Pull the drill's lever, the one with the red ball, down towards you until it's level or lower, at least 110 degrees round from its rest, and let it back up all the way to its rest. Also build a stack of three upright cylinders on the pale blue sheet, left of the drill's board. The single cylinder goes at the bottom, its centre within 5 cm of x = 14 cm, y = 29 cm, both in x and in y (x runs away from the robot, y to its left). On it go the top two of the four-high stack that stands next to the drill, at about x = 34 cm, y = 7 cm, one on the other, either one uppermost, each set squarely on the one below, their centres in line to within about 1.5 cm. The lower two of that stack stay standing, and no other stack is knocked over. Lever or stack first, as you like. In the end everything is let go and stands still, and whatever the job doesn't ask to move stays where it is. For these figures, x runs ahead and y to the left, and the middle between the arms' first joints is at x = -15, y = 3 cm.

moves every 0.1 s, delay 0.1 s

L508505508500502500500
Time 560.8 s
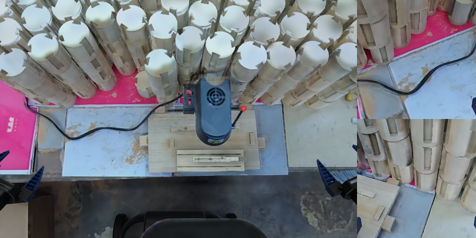C579 R602693265470557577593501536101e587667159 L397699262531561573592500460101e412671163

L516511516500503500500
L529518528500506500500e491501509
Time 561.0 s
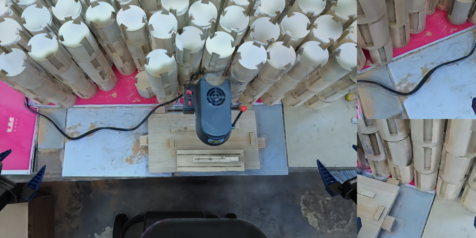C579 R602693265470557577593501536101e587667159 L399701264532561572591500459101e412672163

L537523535501508499500e488502514
L544528538500510499495
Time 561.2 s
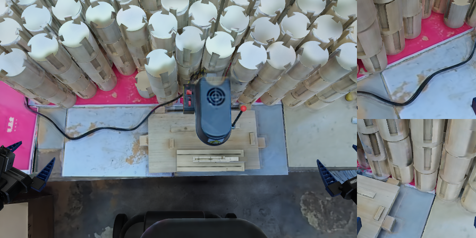C579 R602693265470557577593501536101e587667159 L405704270535561571589501455101e411673166

L544529541500509500495
L546527544501509500495
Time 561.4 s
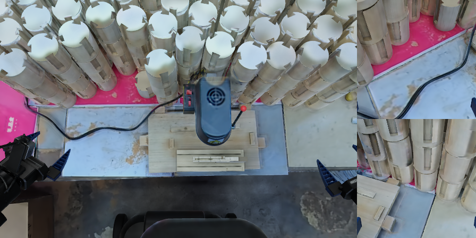C579 R602693265470557577593501536101e587667159 L413711278540561568586500450098e409675171

L546527544501510499500
L546527543500510499500
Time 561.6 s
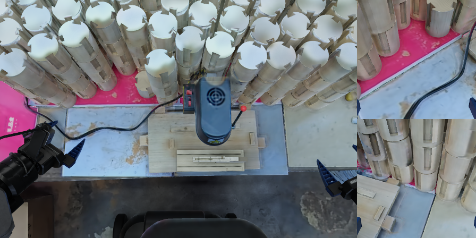C579 R602693265470557577593501536101e587667159 L422717286544561566583501444095e409679179

L545527543500509499500
L545527544501509499495
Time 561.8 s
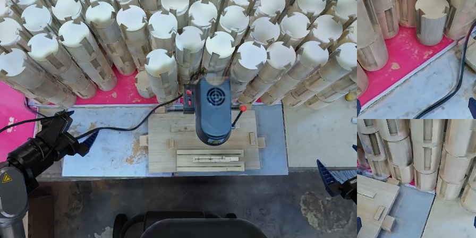C579 R602693265470557577593501536101e587667159 L431722294548561563579500439095e410683188

L545528544501509499495
L544526542500509500495
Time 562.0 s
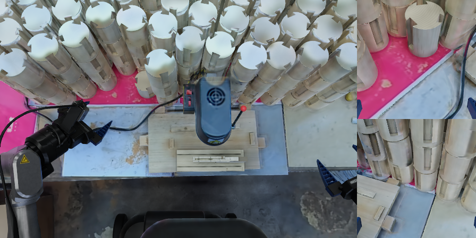C579 R602693265470557577593501536101e587667159 L440728303552561560575500434092e413685198

L542525540500509500500
L533518532501507500500
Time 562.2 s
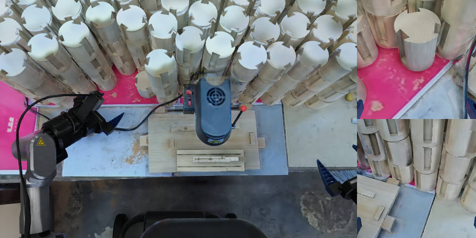C579 R602693265470557577593501536101e587667159 L451735313557561556570500428089e417687209

L525513524500505499500
L513507513
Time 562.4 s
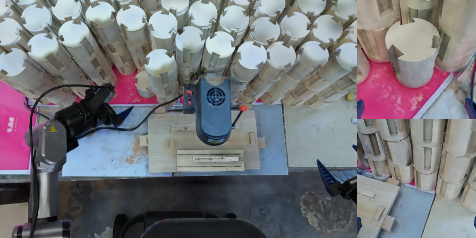C579 R602693265470557577593501536101e587667159 L456739317559561554567500426088e419686216

L506501505
hold
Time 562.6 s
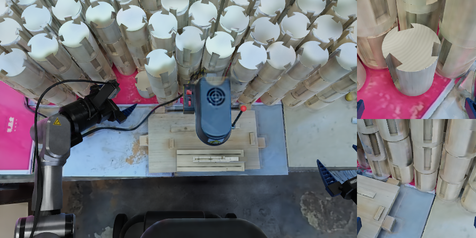C579 R602693265470557577593501536101e587667159 L457739319559560553567500426088e420686218

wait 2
L507505506
L513510513501502500500
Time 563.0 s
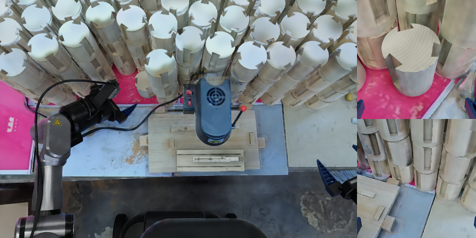C579 R602693265470557577593501536101e587667159 L457739319559560553567500426088e420686219

L518514518
L520515521500502500500
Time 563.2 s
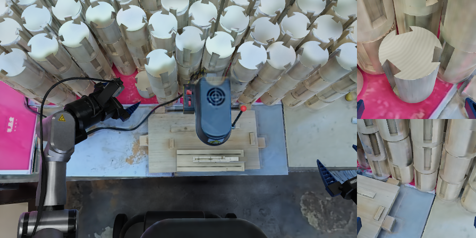C579 R602693265470557577593501536101e587667159 L460742322560560553566500425088e422686222

L519515519499505500494
L517513517500506500494
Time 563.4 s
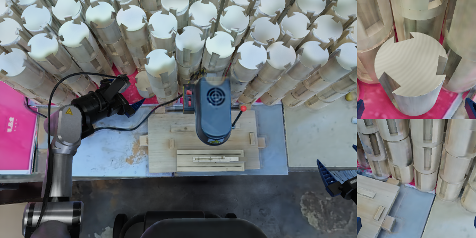C579 R602693265470557577593501536101e587667159 L464746326561560551564500423087e425685228

L513511516500505499495
L513511514500504499500
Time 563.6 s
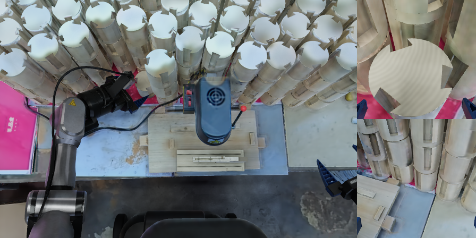C579 R602693265470557577593501536101e587667159 L467749328563560548560501420083e427682234

L510508512500503500500
L510506509
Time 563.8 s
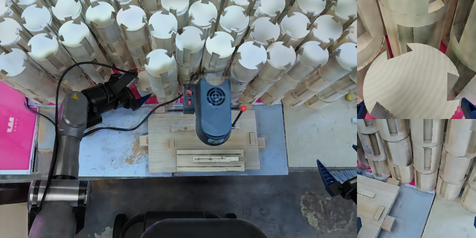C579 R602693265470557577593501536101e587667159 L469751331565560547558501419082e430679240

L505502506500500499495
L502499502500500499495
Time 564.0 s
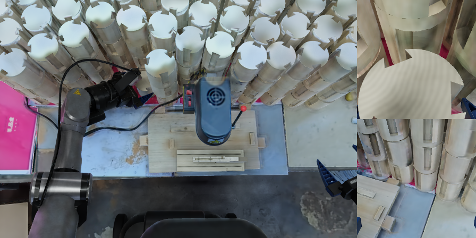C579 R602693265470557577593501536101e587667159 L471752332565560546557501418081e431677244

hold
hold
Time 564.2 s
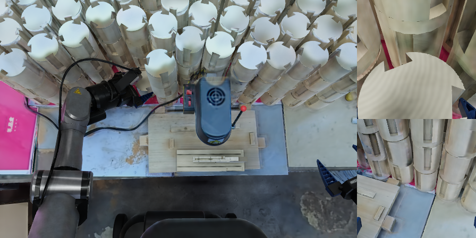C579 R602693265470557577593501536101e587667159 L471752332566560546557500418077e432676245

hold
hold
L499500500500500500475
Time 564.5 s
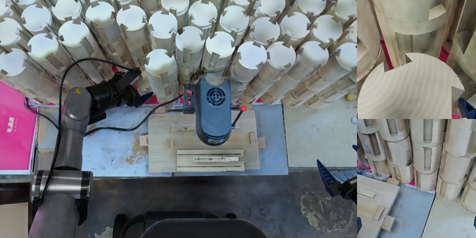C579 R602693265470557577593501536101e587667159 L472752332566560546557500418077e432676245

L499500500500500500475
L499500500500500500481
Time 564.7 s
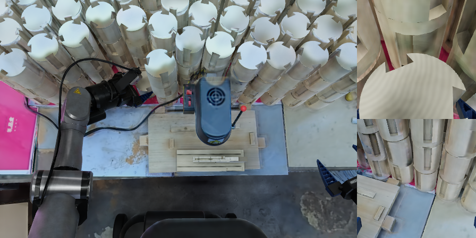C579 R602693265470557577593501536101e587667159 L472752332566560546557500418073e432676245

L499500500500500500481
L500500500500500500481
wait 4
L495494496
L491489492
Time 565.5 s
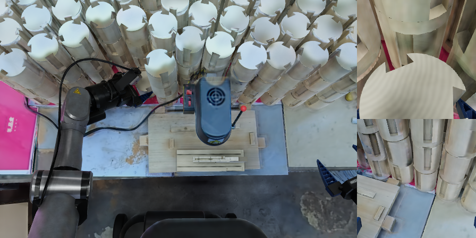C579 R602693265470557577593501536101e587667159 L471751332566560546557500418073e431677244

L484486482500497501490
L480484475500495501490
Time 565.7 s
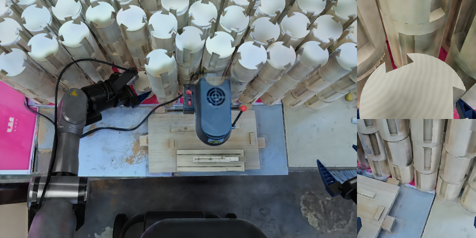C579 R602693265470557577593501536101e587667159 L469748331565560547558500419073e428680239

L475487464500496501490
L473489459500496500490
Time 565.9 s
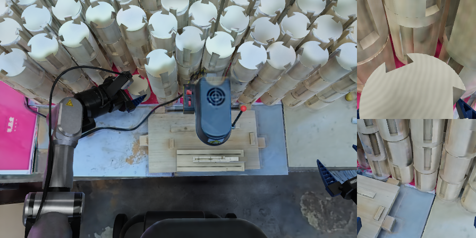C579 R602693265470557577593501536101e587667159 L464745325563560549561500421073e424684229

L471495451500496500490
L470499446500496500490e481504439
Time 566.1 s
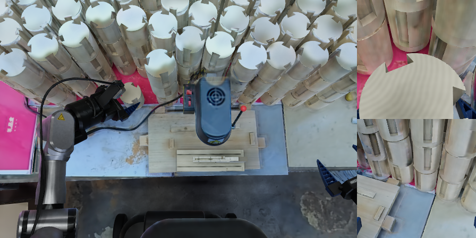C579 R602693265470557577593501536101e587667159 L459743317562560551563500422073e420686219

L470502443499496500490e483499439
L470503443500496500490
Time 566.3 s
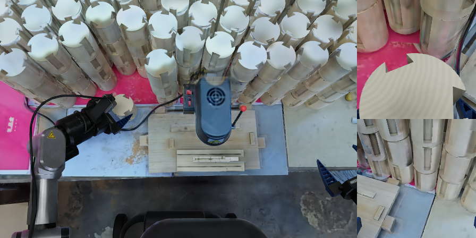C579 R602693265470557577593501536101e587667159 L452742306561560552565500424073e417687207

L470502443500496500490
L469502443499495500490
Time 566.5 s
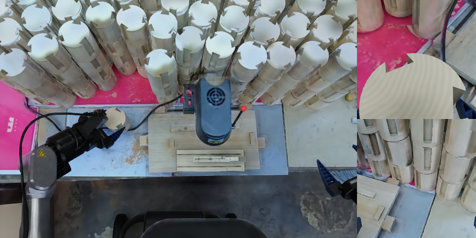C579 R602693265470557577593501536101e587667159 L445743292559560554568500426073e414685193

L473506449499496500490
L476512454
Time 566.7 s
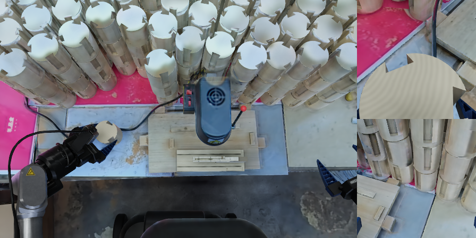C579 R602693265470557577593501536101e587667159 L440743285558560556569500428073e414684185

L485518471
L492523485
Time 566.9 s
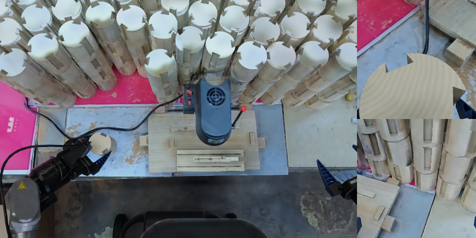C579 R602693265470557577593501536101e587667159 L436746277557560556570501428073e414682180

L499517495
L501511500
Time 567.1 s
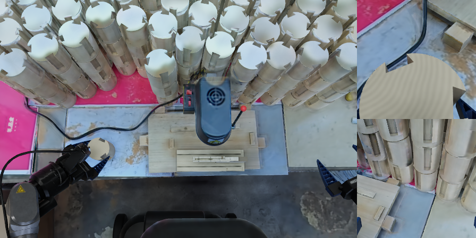C579 R602693265470557577593501536101e587667159 L434751274557561556570500429073e415682179

L502505502
L502501501
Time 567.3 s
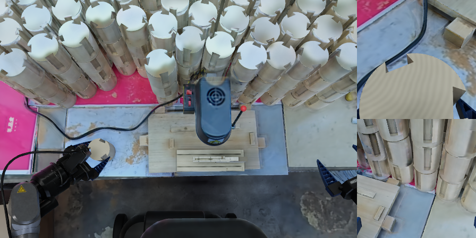C579 R602693265470557577593501536101e587667159 L434752274557560556570500429073e415683179

L500500500
L500500500
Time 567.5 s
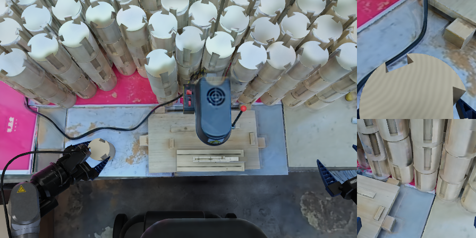C579 R602693265470557577593501536101e587667159 L434752274557560556570500429073e415683180

hold
hold
L500500500500500500522
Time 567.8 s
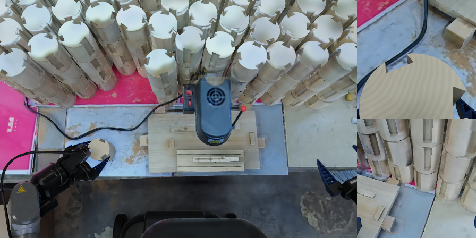C579 R602693265470557577593501536101e587667159 L434752274557560556570500429073e415683180

L500500500500500500522
L500500500500500500517
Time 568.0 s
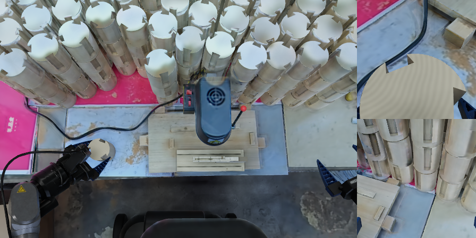C579 R602693265470557577593501536101e587667159 L434752274557560556570500429084e415683180

hold
hold
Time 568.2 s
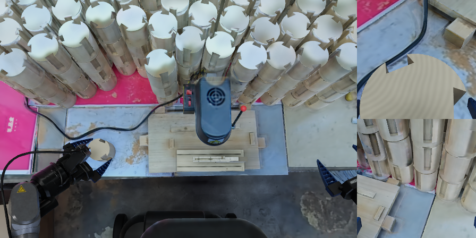C579 R602693265470557577593501536101e587667159 L434752274557560556570500429093e415683180

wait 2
L500488500
L500476500
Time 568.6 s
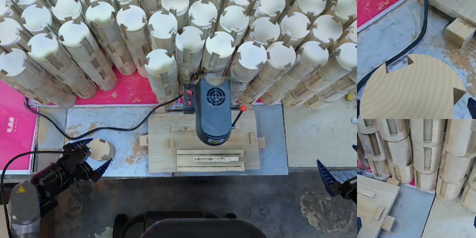C579 R602693265470557577593501536101e587667159 L434751274557560556570500429093e415682179

L502461502500501501505
L505452504500501500505
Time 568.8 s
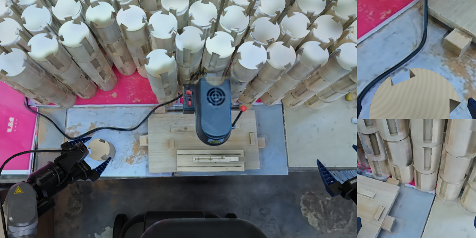C579 R602693265470557577593501536101e587667159 L434745275557560556570499429094e414681178

L516451519505505495500
L526457530509508491500
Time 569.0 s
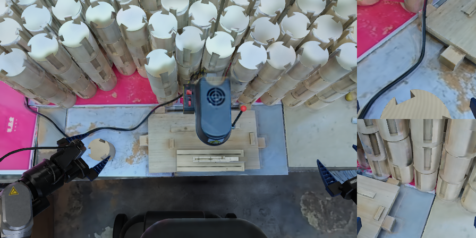C579 R602693265470557577593501536101e587667159 L436735276559559556569499428098e411680177

L533460539510509489500
L535463541509509488500
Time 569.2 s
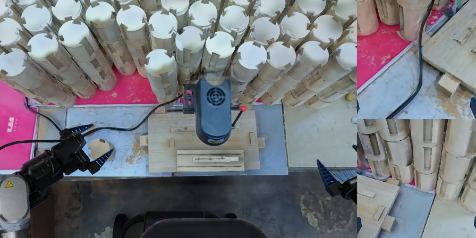C579 R602693265470557577593501536101e587667159 L442726283566550555565498424098e410681183

L536464542509509488500
L536464542510509488500
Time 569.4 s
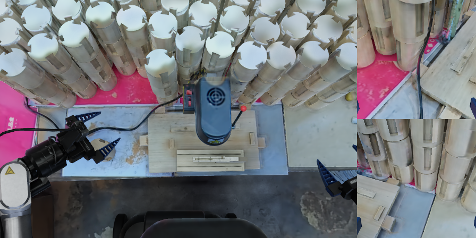C579 R602693265470557577593501536101e587667159 L449719291574541554560498420098e410683191

L535465539509509489500
L534467537508508489500
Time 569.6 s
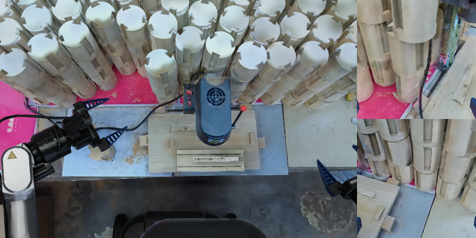C579 R602693265470557577593501536101e587667159 L456712299580531551554499416098e411685200

L527474529507506492500
L521481522505505494500
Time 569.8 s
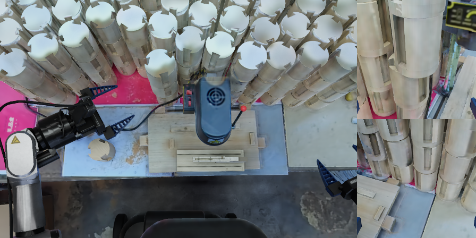C579 R602693265470557577593501536101e587667159 L463706306585522549550500413098e413685208

L511490511502503497500
L505497503
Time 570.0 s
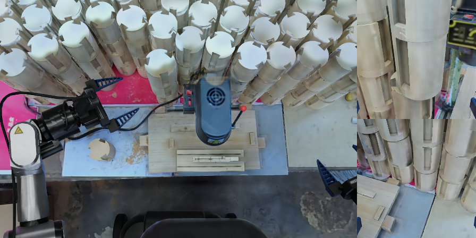C579 R602693265470557577593501536101e587667159 L466702310587518547547501412098e415685213

L501501499
hold
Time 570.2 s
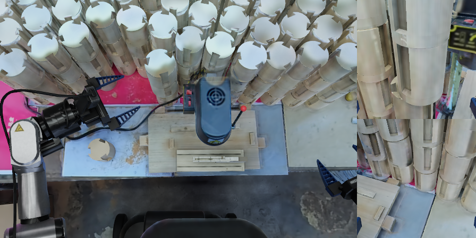C579 R602693265470557577593501536101e587667159 L466702310587518546547501412098e415685214

L512501504
L523501508
L534499513
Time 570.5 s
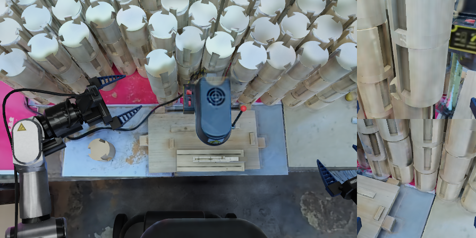C579 R602693265470557577593501536101e587667159 L469702311587518546547500412098e416685215

L539498515
L538498516
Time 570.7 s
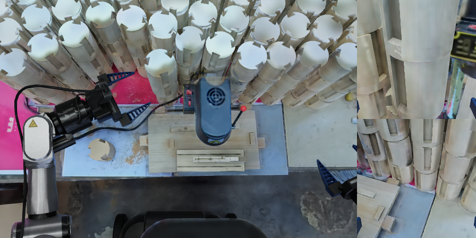C579 R602693265470557577593501536101e587667159 L476702314587518546547500412098e419686217

L534498516
L529499515
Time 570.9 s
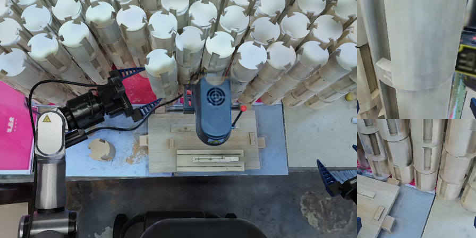C579 R602693265470557577593501536101e587667159 L483702317587518546547500412098e422687220

L527499514e505497514
L516500508500500500460e500497508
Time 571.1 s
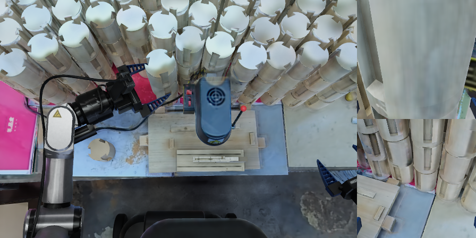C579 R602693265470557577593501536101e587667159 L489702320587517546547500412098e425687223

L505501501500500500460
L500501500500500500466
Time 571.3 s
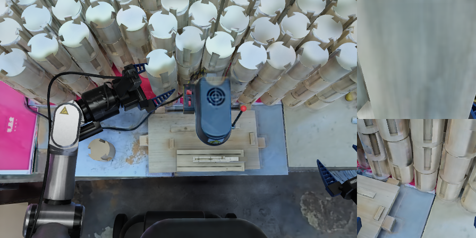C579 R602693265470557577593501536101e587667159 L491702321587517546547500412077e425686224

L500501499500500500483
L500501499500500500483
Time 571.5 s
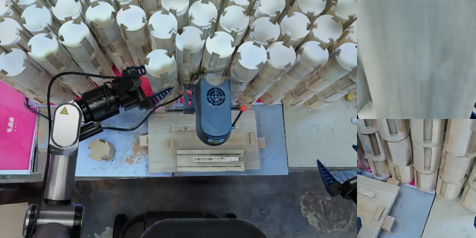C579 R602693265470557577593501536101e587667159 L491702321587517546547500412068e425686224

L500501500500500500483
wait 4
L497494498
L494486496
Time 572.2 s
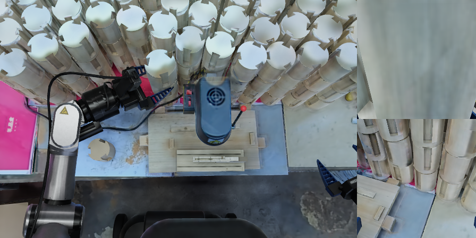C579 R602693265470557577593501536101e587667159 L491702321587517546547500412068e424686224

L481488490
L470493485
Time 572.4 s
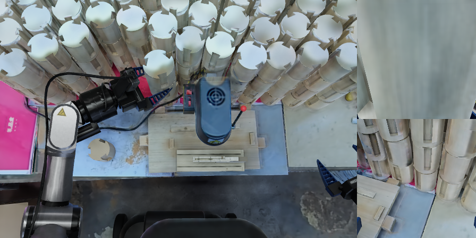C579 R602693265470557577593501536101e587667159 L489700319587518546547500412068e423686223

L458502478
L455502474
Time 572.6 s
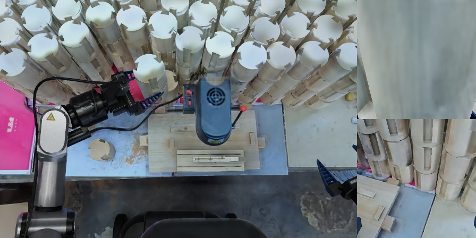C579 R602693265470557577593501536101e587667159 L483700316587518546546500411068e419686219

L455508470500494500490
L458511468500489500490
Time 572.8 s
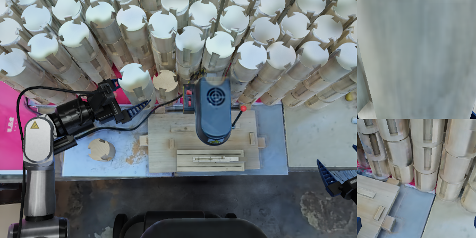C579 R602693265470557577593501536101e587667159 L473701310586518547548500412068e416686213

L460515465500487499490
L462516465501487499490
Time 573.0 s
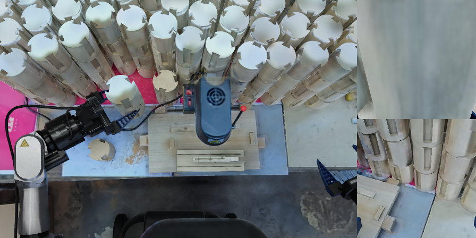C579 R602693265470557577593501536101e587667159 L465704303582518554555500416068e415686202

L463517464500487499490
L462516464500486499490
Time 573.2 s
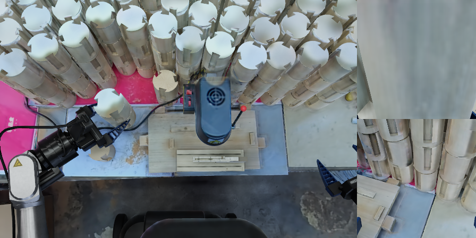C579 R602693265470557577593501536101e587667159 L457708296577518561562500421068e416686191

L462516465500486500490
L462517465500487500490
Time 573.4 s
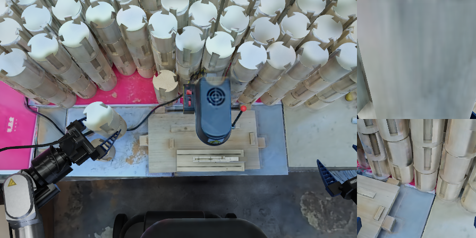C579 R602693265470557577593501536101e587667159 L449712289571518568569500428068e419685182

L467518470500489500490e507490471
L472521474500491499490e503491480
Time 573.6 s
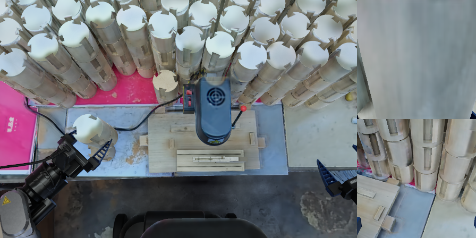C579 R602693265470557577593501536101e587667159 L442716282565518574575501434068e422684175

L484521484500496499490
L491519492
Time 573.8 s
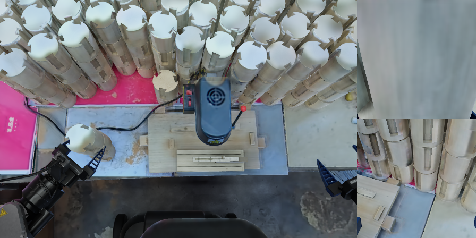C579 R602693265470557577593501536101e587667159 L437721278561518577578500438068e422682171

L497510500
L499505503
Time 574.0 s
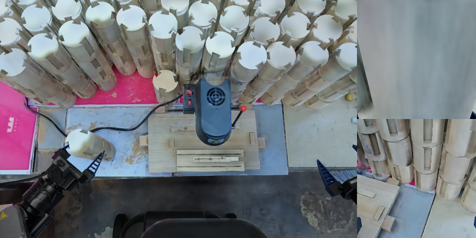C579 R602693265470557577593501536101e587667159 L436725276561518577579500438068e423683172

L500500504e494498501
L500500502e494497500
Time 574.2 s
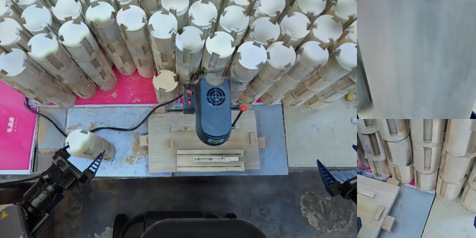C579 R602693265470557577593501536101e587667159 L435726276561517577579500438068e422683172

hold
hold
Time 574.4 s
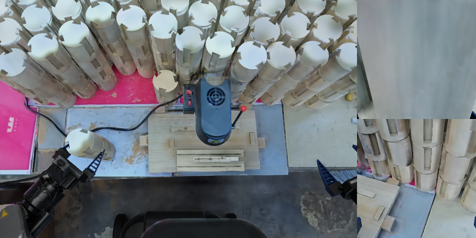C579 R602693265470557577593501536101e587667159 L435726277561517578579500438068e421682172

hold
R490500504501497503493 L500500500500500500525
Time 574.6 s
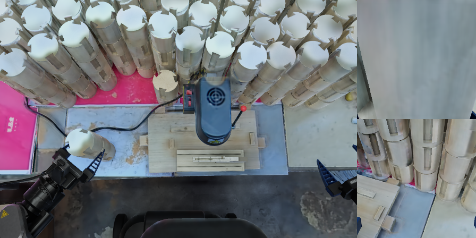C579 R602693265470557577593501536101e587667159 L435726277561517578579500438068e421682172

R481499508501493507493 L500500500500500500525
R467499515502488512482e517498514 L494499493500500500523
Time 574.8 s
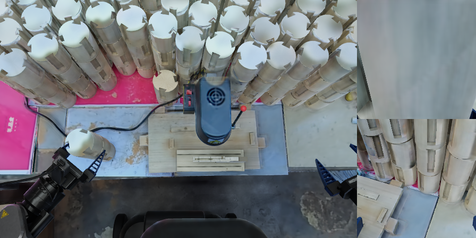C579 R600693266466555576592503539097e587667160 L435726277561517577579500438081e421682172

R458499520503484515486e521499520 L488498486500500500507
R452501521502482517477 L479498474500499500505
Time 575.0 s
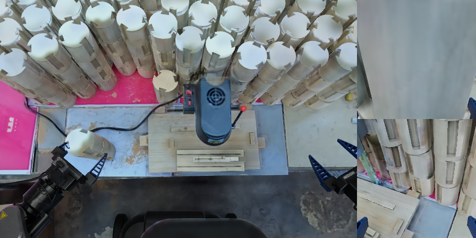C579 R592692269454550573587511548086e591667164 L434726275561517577578500438095e421682171

R449500523502481518484 L474497467e488485484
R447498524503481518476 L470498463e485483484
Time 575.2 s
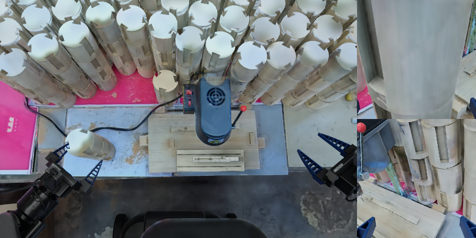C579 R583693273439542567578520559071e594669170 L430725269561516578579500438097e419680169

R448497524504481519484e515508544 L471498463
R450497523504482518478e514505546 L476498471
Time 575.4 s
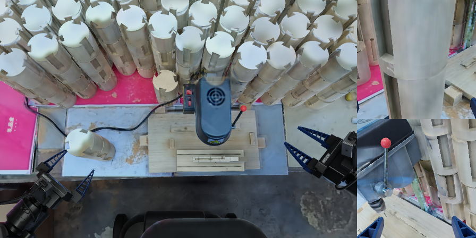C579 R569691280422527557563529572053e597672181 L423725260561517577579500438098e416676165

R454501521502483516485 L482498479
R462499517502486513485 L491499490
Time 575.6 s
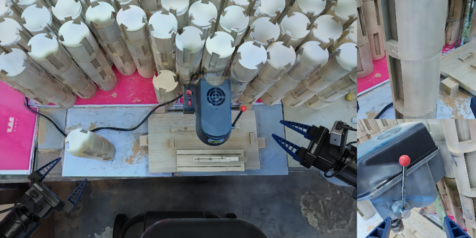C579 R562692283415520550553533578043e598673187 L420724256561517578579500438098e415675164

R472498515501490510492 L496500497e491493497
R486498508501495505500e505497518 Le492494498
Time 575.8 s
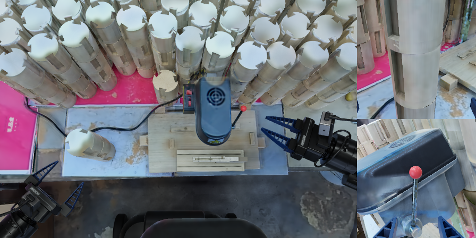C579 R555692286410512542543536583035e598675195 L418724255560517578579500439098e414674164

R495499503e508494505
R501502499
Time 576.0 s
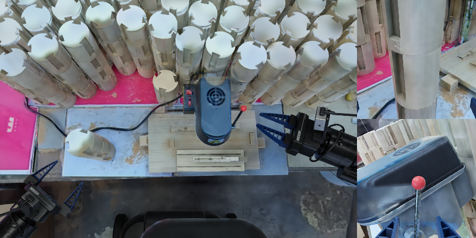C579 R553691287408508539539536584033e599675198 L418724255561517578579500438098e413672163

hold
hold
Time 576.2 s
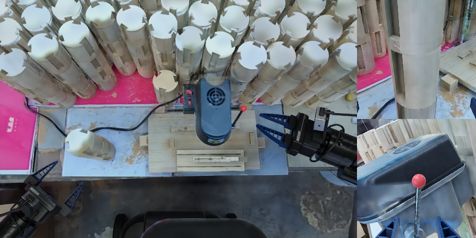C579 R553691287408509539539537584033e599674198 L418724255561517578579500439098e413672163

hold
R492500504
R483500507
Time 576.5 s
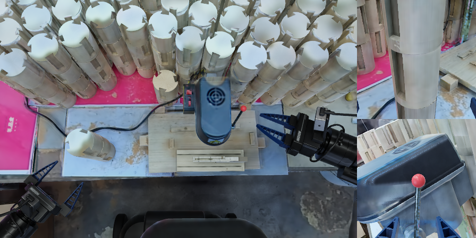C579 R553692288409509539540537584033e599674198 L418724255561517578579500439098e413672163

R475499508
R473499509e500500506
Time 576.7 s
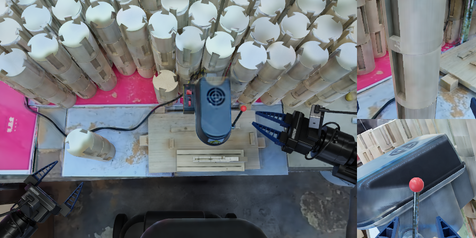C579 R549692289409509540540537584033e598675199 L418724255561517578579500439098e413672163

R475500508e502499506
R478501506
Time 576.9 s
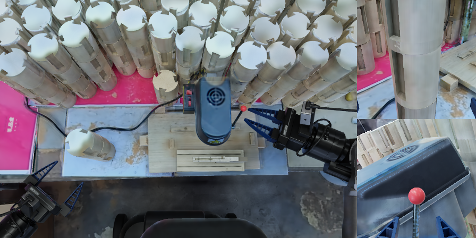C579 R544692291409509540540537584033e598675200 L418724255561517578579500439098e413672163

R487500504501499500476
R494499501501499500476
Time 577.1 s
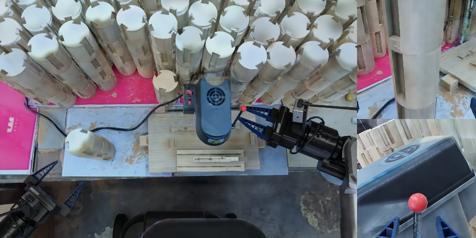C579 R541692293409509540540537584027e598675201 L418724255561517578579500439098e413672163

R498499500500499500487
hold
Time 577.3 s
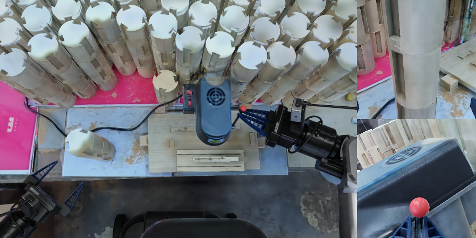C579 R540692293408509539539537584010e598675201 L418724255561517578579500439098e413672163

hold
hold
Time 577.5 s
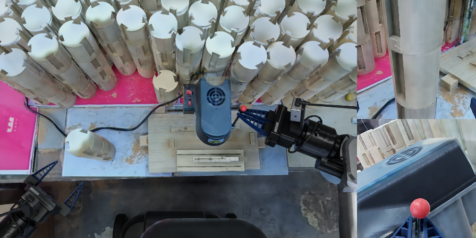C579 R540692293408509539539537584009e598675201 L418724255561517578579500439098e413672163

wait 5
R500499496505500498500
R500498493509499496500
R500498486518499493500
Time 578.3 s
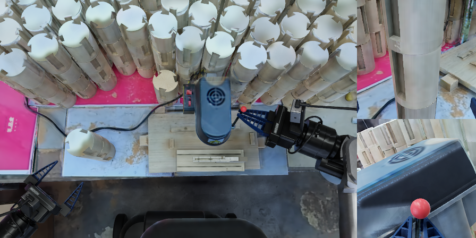C579 R540692292408509539539532586009e598676200 L418724255561517578579500439098e413672163

R500498480526498490500
R500501472534497487500
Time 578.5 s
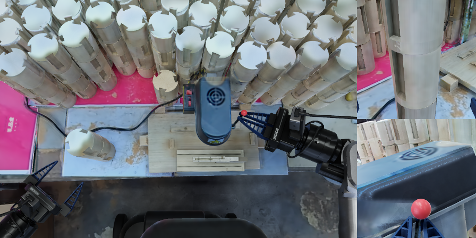C579 R540691289408509539540515590009e597676197 L418724255561517578579500439098e413672163

R501505468540496484500
R501512468543496483500e488503470
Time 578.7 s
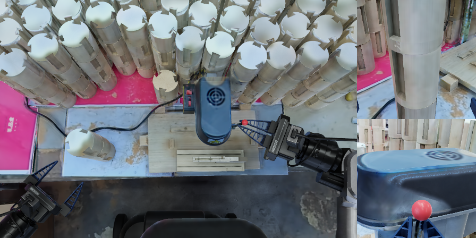C579 R540691284408509539537485592009e594677192 L418724255561517578579500439098e413672163

R501516471545496482500e489501473
R500523474547496481500
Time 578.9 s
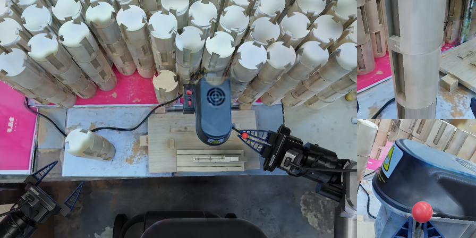C579 R540694278408509539530450582009e591678186 L418724255561517578579500439098e413672163

R500526477549496481500
R501530484550496480500
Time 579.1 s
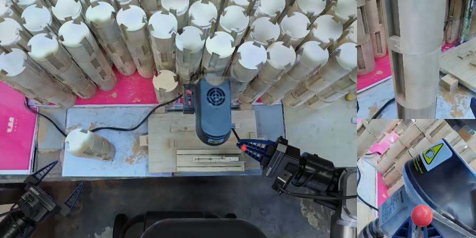C579 R540698272408509538517421559009e588680183 L418724255561517578579500439098e413672163

R502532489552496479500e490505499
R501529495547496482500e498503505
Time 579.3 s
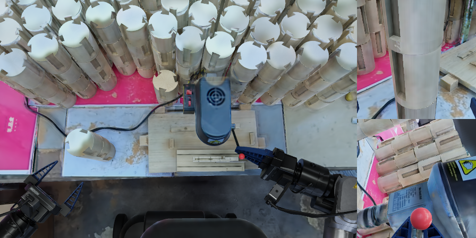C579 R540704269408509538502404528009e584681182 L418724255561517578579500439098e413672163

R501528498542496483500
R501521501529498488500
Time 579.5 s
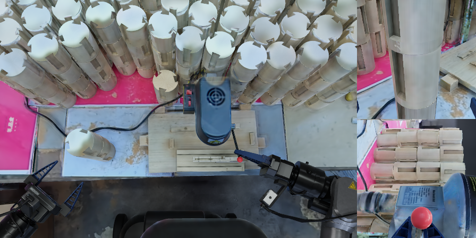C579 R540709268408509538489401496009e583682183 L418724255561517578579500439098e413672163

R500512503516500494500
R501505502507500498500e509496502
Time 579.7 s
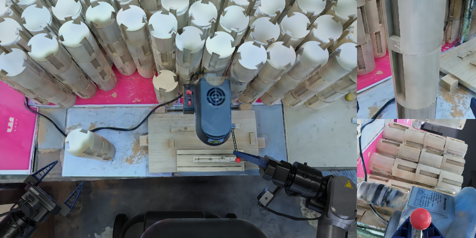C579 R540713268408509538481404478009e582683184 L418724255561517578579500439098e413672163

R501502502e511495500
R501503499
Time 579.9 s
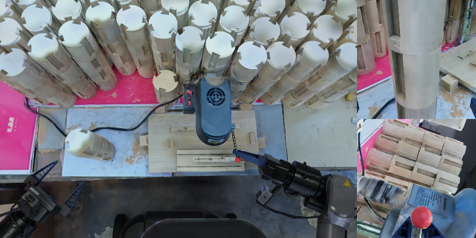C579 R540713269408508539481405474009e583683185 L418724255561517578579500439098e413672163

R501502499
R501502500
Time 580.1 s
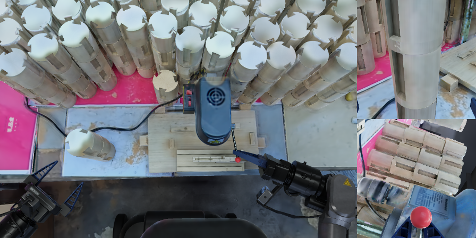C579 R540713269408508539481405474009e584682185 L418724255561517578579500439098e413672163

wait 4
R500497499495501502500
R500494499489501504500
R500485499478502509500e519486491
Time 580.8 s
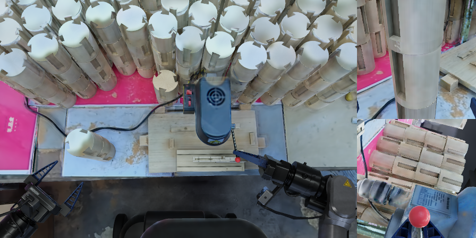C579 R540713269408509539482404480009e585682184 L418724255561517578579500439098e413672163

R500479499468503513500e526481490
R498475499457502517500
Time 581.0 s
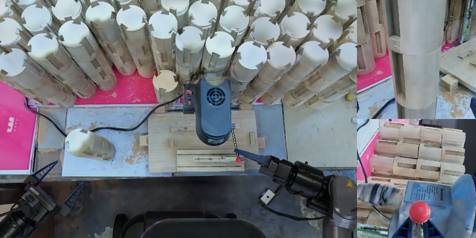C579 R540709269409508540491400500009e589679183 L418724255561517578579500439098e413672163

R498471504451503520500
R498470511450504520500
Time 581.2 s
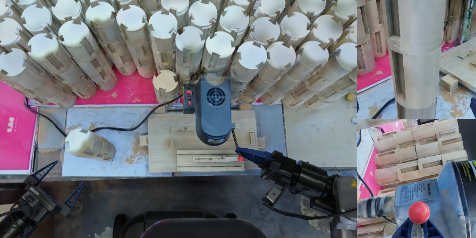C579 R540704270409508540506406533009e594675181 L418724255561517578579500439098e413672163

R498472515449504520500
R497476521451503520500
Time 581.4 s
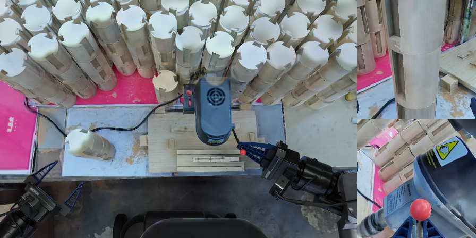C579 R541699273409509540522427565009e599671182 L418724255561517578579500439098e413672163

R496479525454503519500
R496486528457503518500
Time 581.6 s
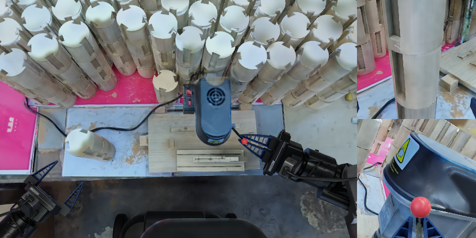C579 R541693279409509540536468588009e606666188 L418724255561517578579500439098e413672163

R497491529459502517500e510493534
R498496527465502514500e504498532
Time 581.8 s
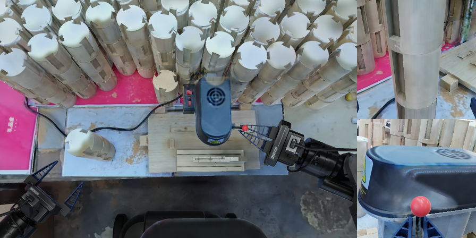C579 R540692284409509540539494592009e608664193 L418724255561517578579500439098e413672163

R498498524472502512500
R497500516481501508500
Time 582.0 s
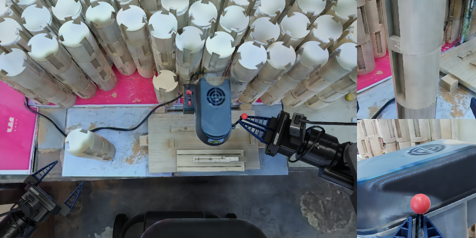C579 R541692289409509540541520589009e609663199 L418724255561517578579500439098e413672163

R497500511488500505500
R498498504495500503500
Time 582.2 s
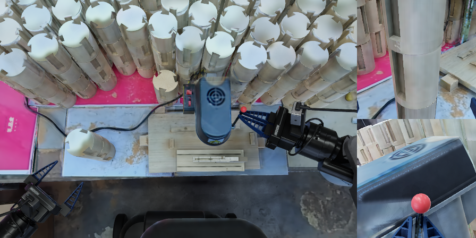C579 R541692292409510539540533585009e609663202 L418724255561517578579500439098e413672163

R498498501
hold
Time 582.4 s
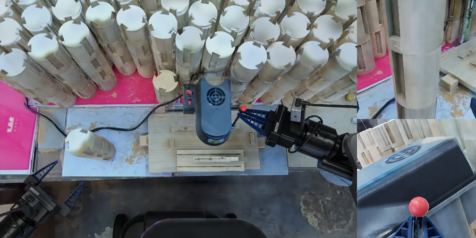C579 R540692293409509539540536584009e609663204 L418724255561517578579500439098e413672163

R499498500
R499498500
R499498500
R499498500
R499499500
hold
R509499496500500500521
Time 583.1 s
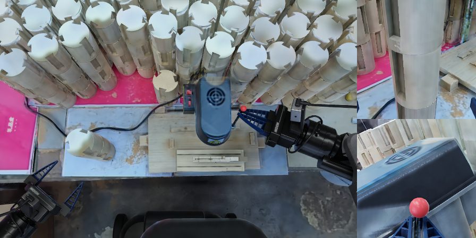C579 R540692293408509539540536584009e609663203 L418724255561517578579500439098e413672163

R519498492500500500521
R534499487499500500518
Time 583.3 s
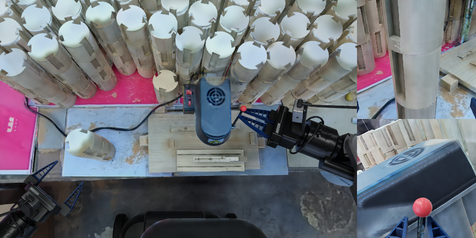C579 R542691292408508539539536585022e610662203 L418724255561517578579500439098e413672163

R542498484499500500508
R541499486500501499508
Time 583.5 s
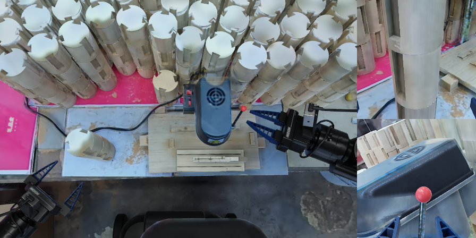C579 R549690288408507538538536585033e611661201 L418724255561517578579500439098e413672163

R534499489500501499505
R519500494
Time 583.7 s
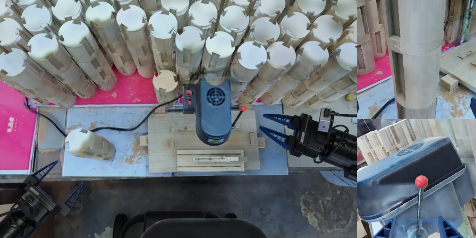C579 R556690286408508538538536585037e612658199 L418724255561517578579500439098e413672163

R508501499
hold
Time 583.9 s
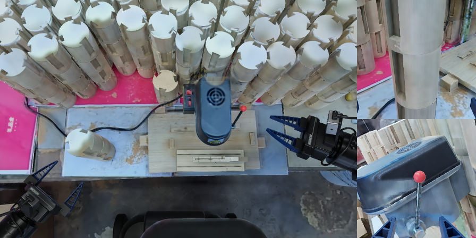C579 R559690285408508539539536585039e613658198 L418724255561517578579500439098e413672163

hold
hold
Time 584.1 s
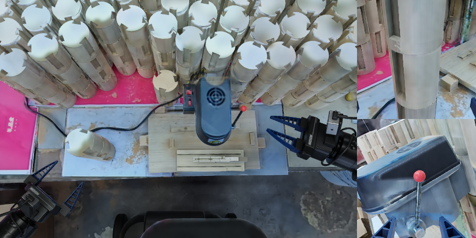C579 R559690285408508539539536585039e613658198 L418724255561517578579500439098e413672163

hold
hold
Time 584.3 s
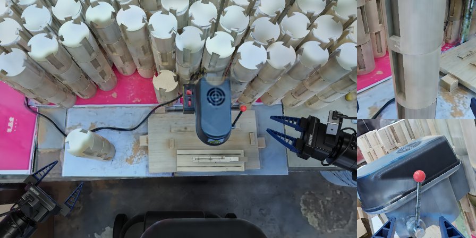C579 R559690285408508539539536585039e613658198 L418724255561517578579500439098e413672163

hold
hold
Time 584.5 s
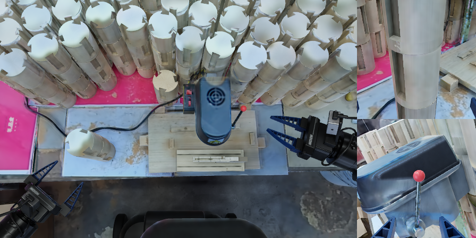C579 R559690285408508539539536585039e613658198 L418724255561517578579500439098e413672163

hold
hold
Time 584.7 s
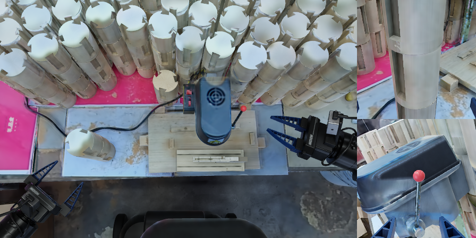C579 R560690285408508539539536585039e613657198 L418724255561517578579500439098e413672163

hold
hold
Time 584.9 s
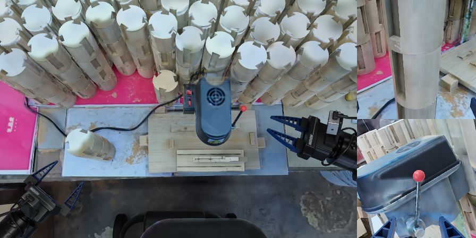C579 R560690285408508539539536585039e613657198 L418724255561517578579500439098e413672163

hold
hold
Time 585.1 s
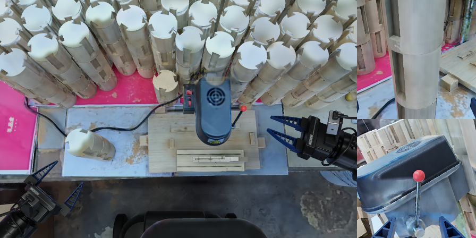C579 R560690285408508539539536585039e613657198 L418724255561517578579500439098e413672163

done
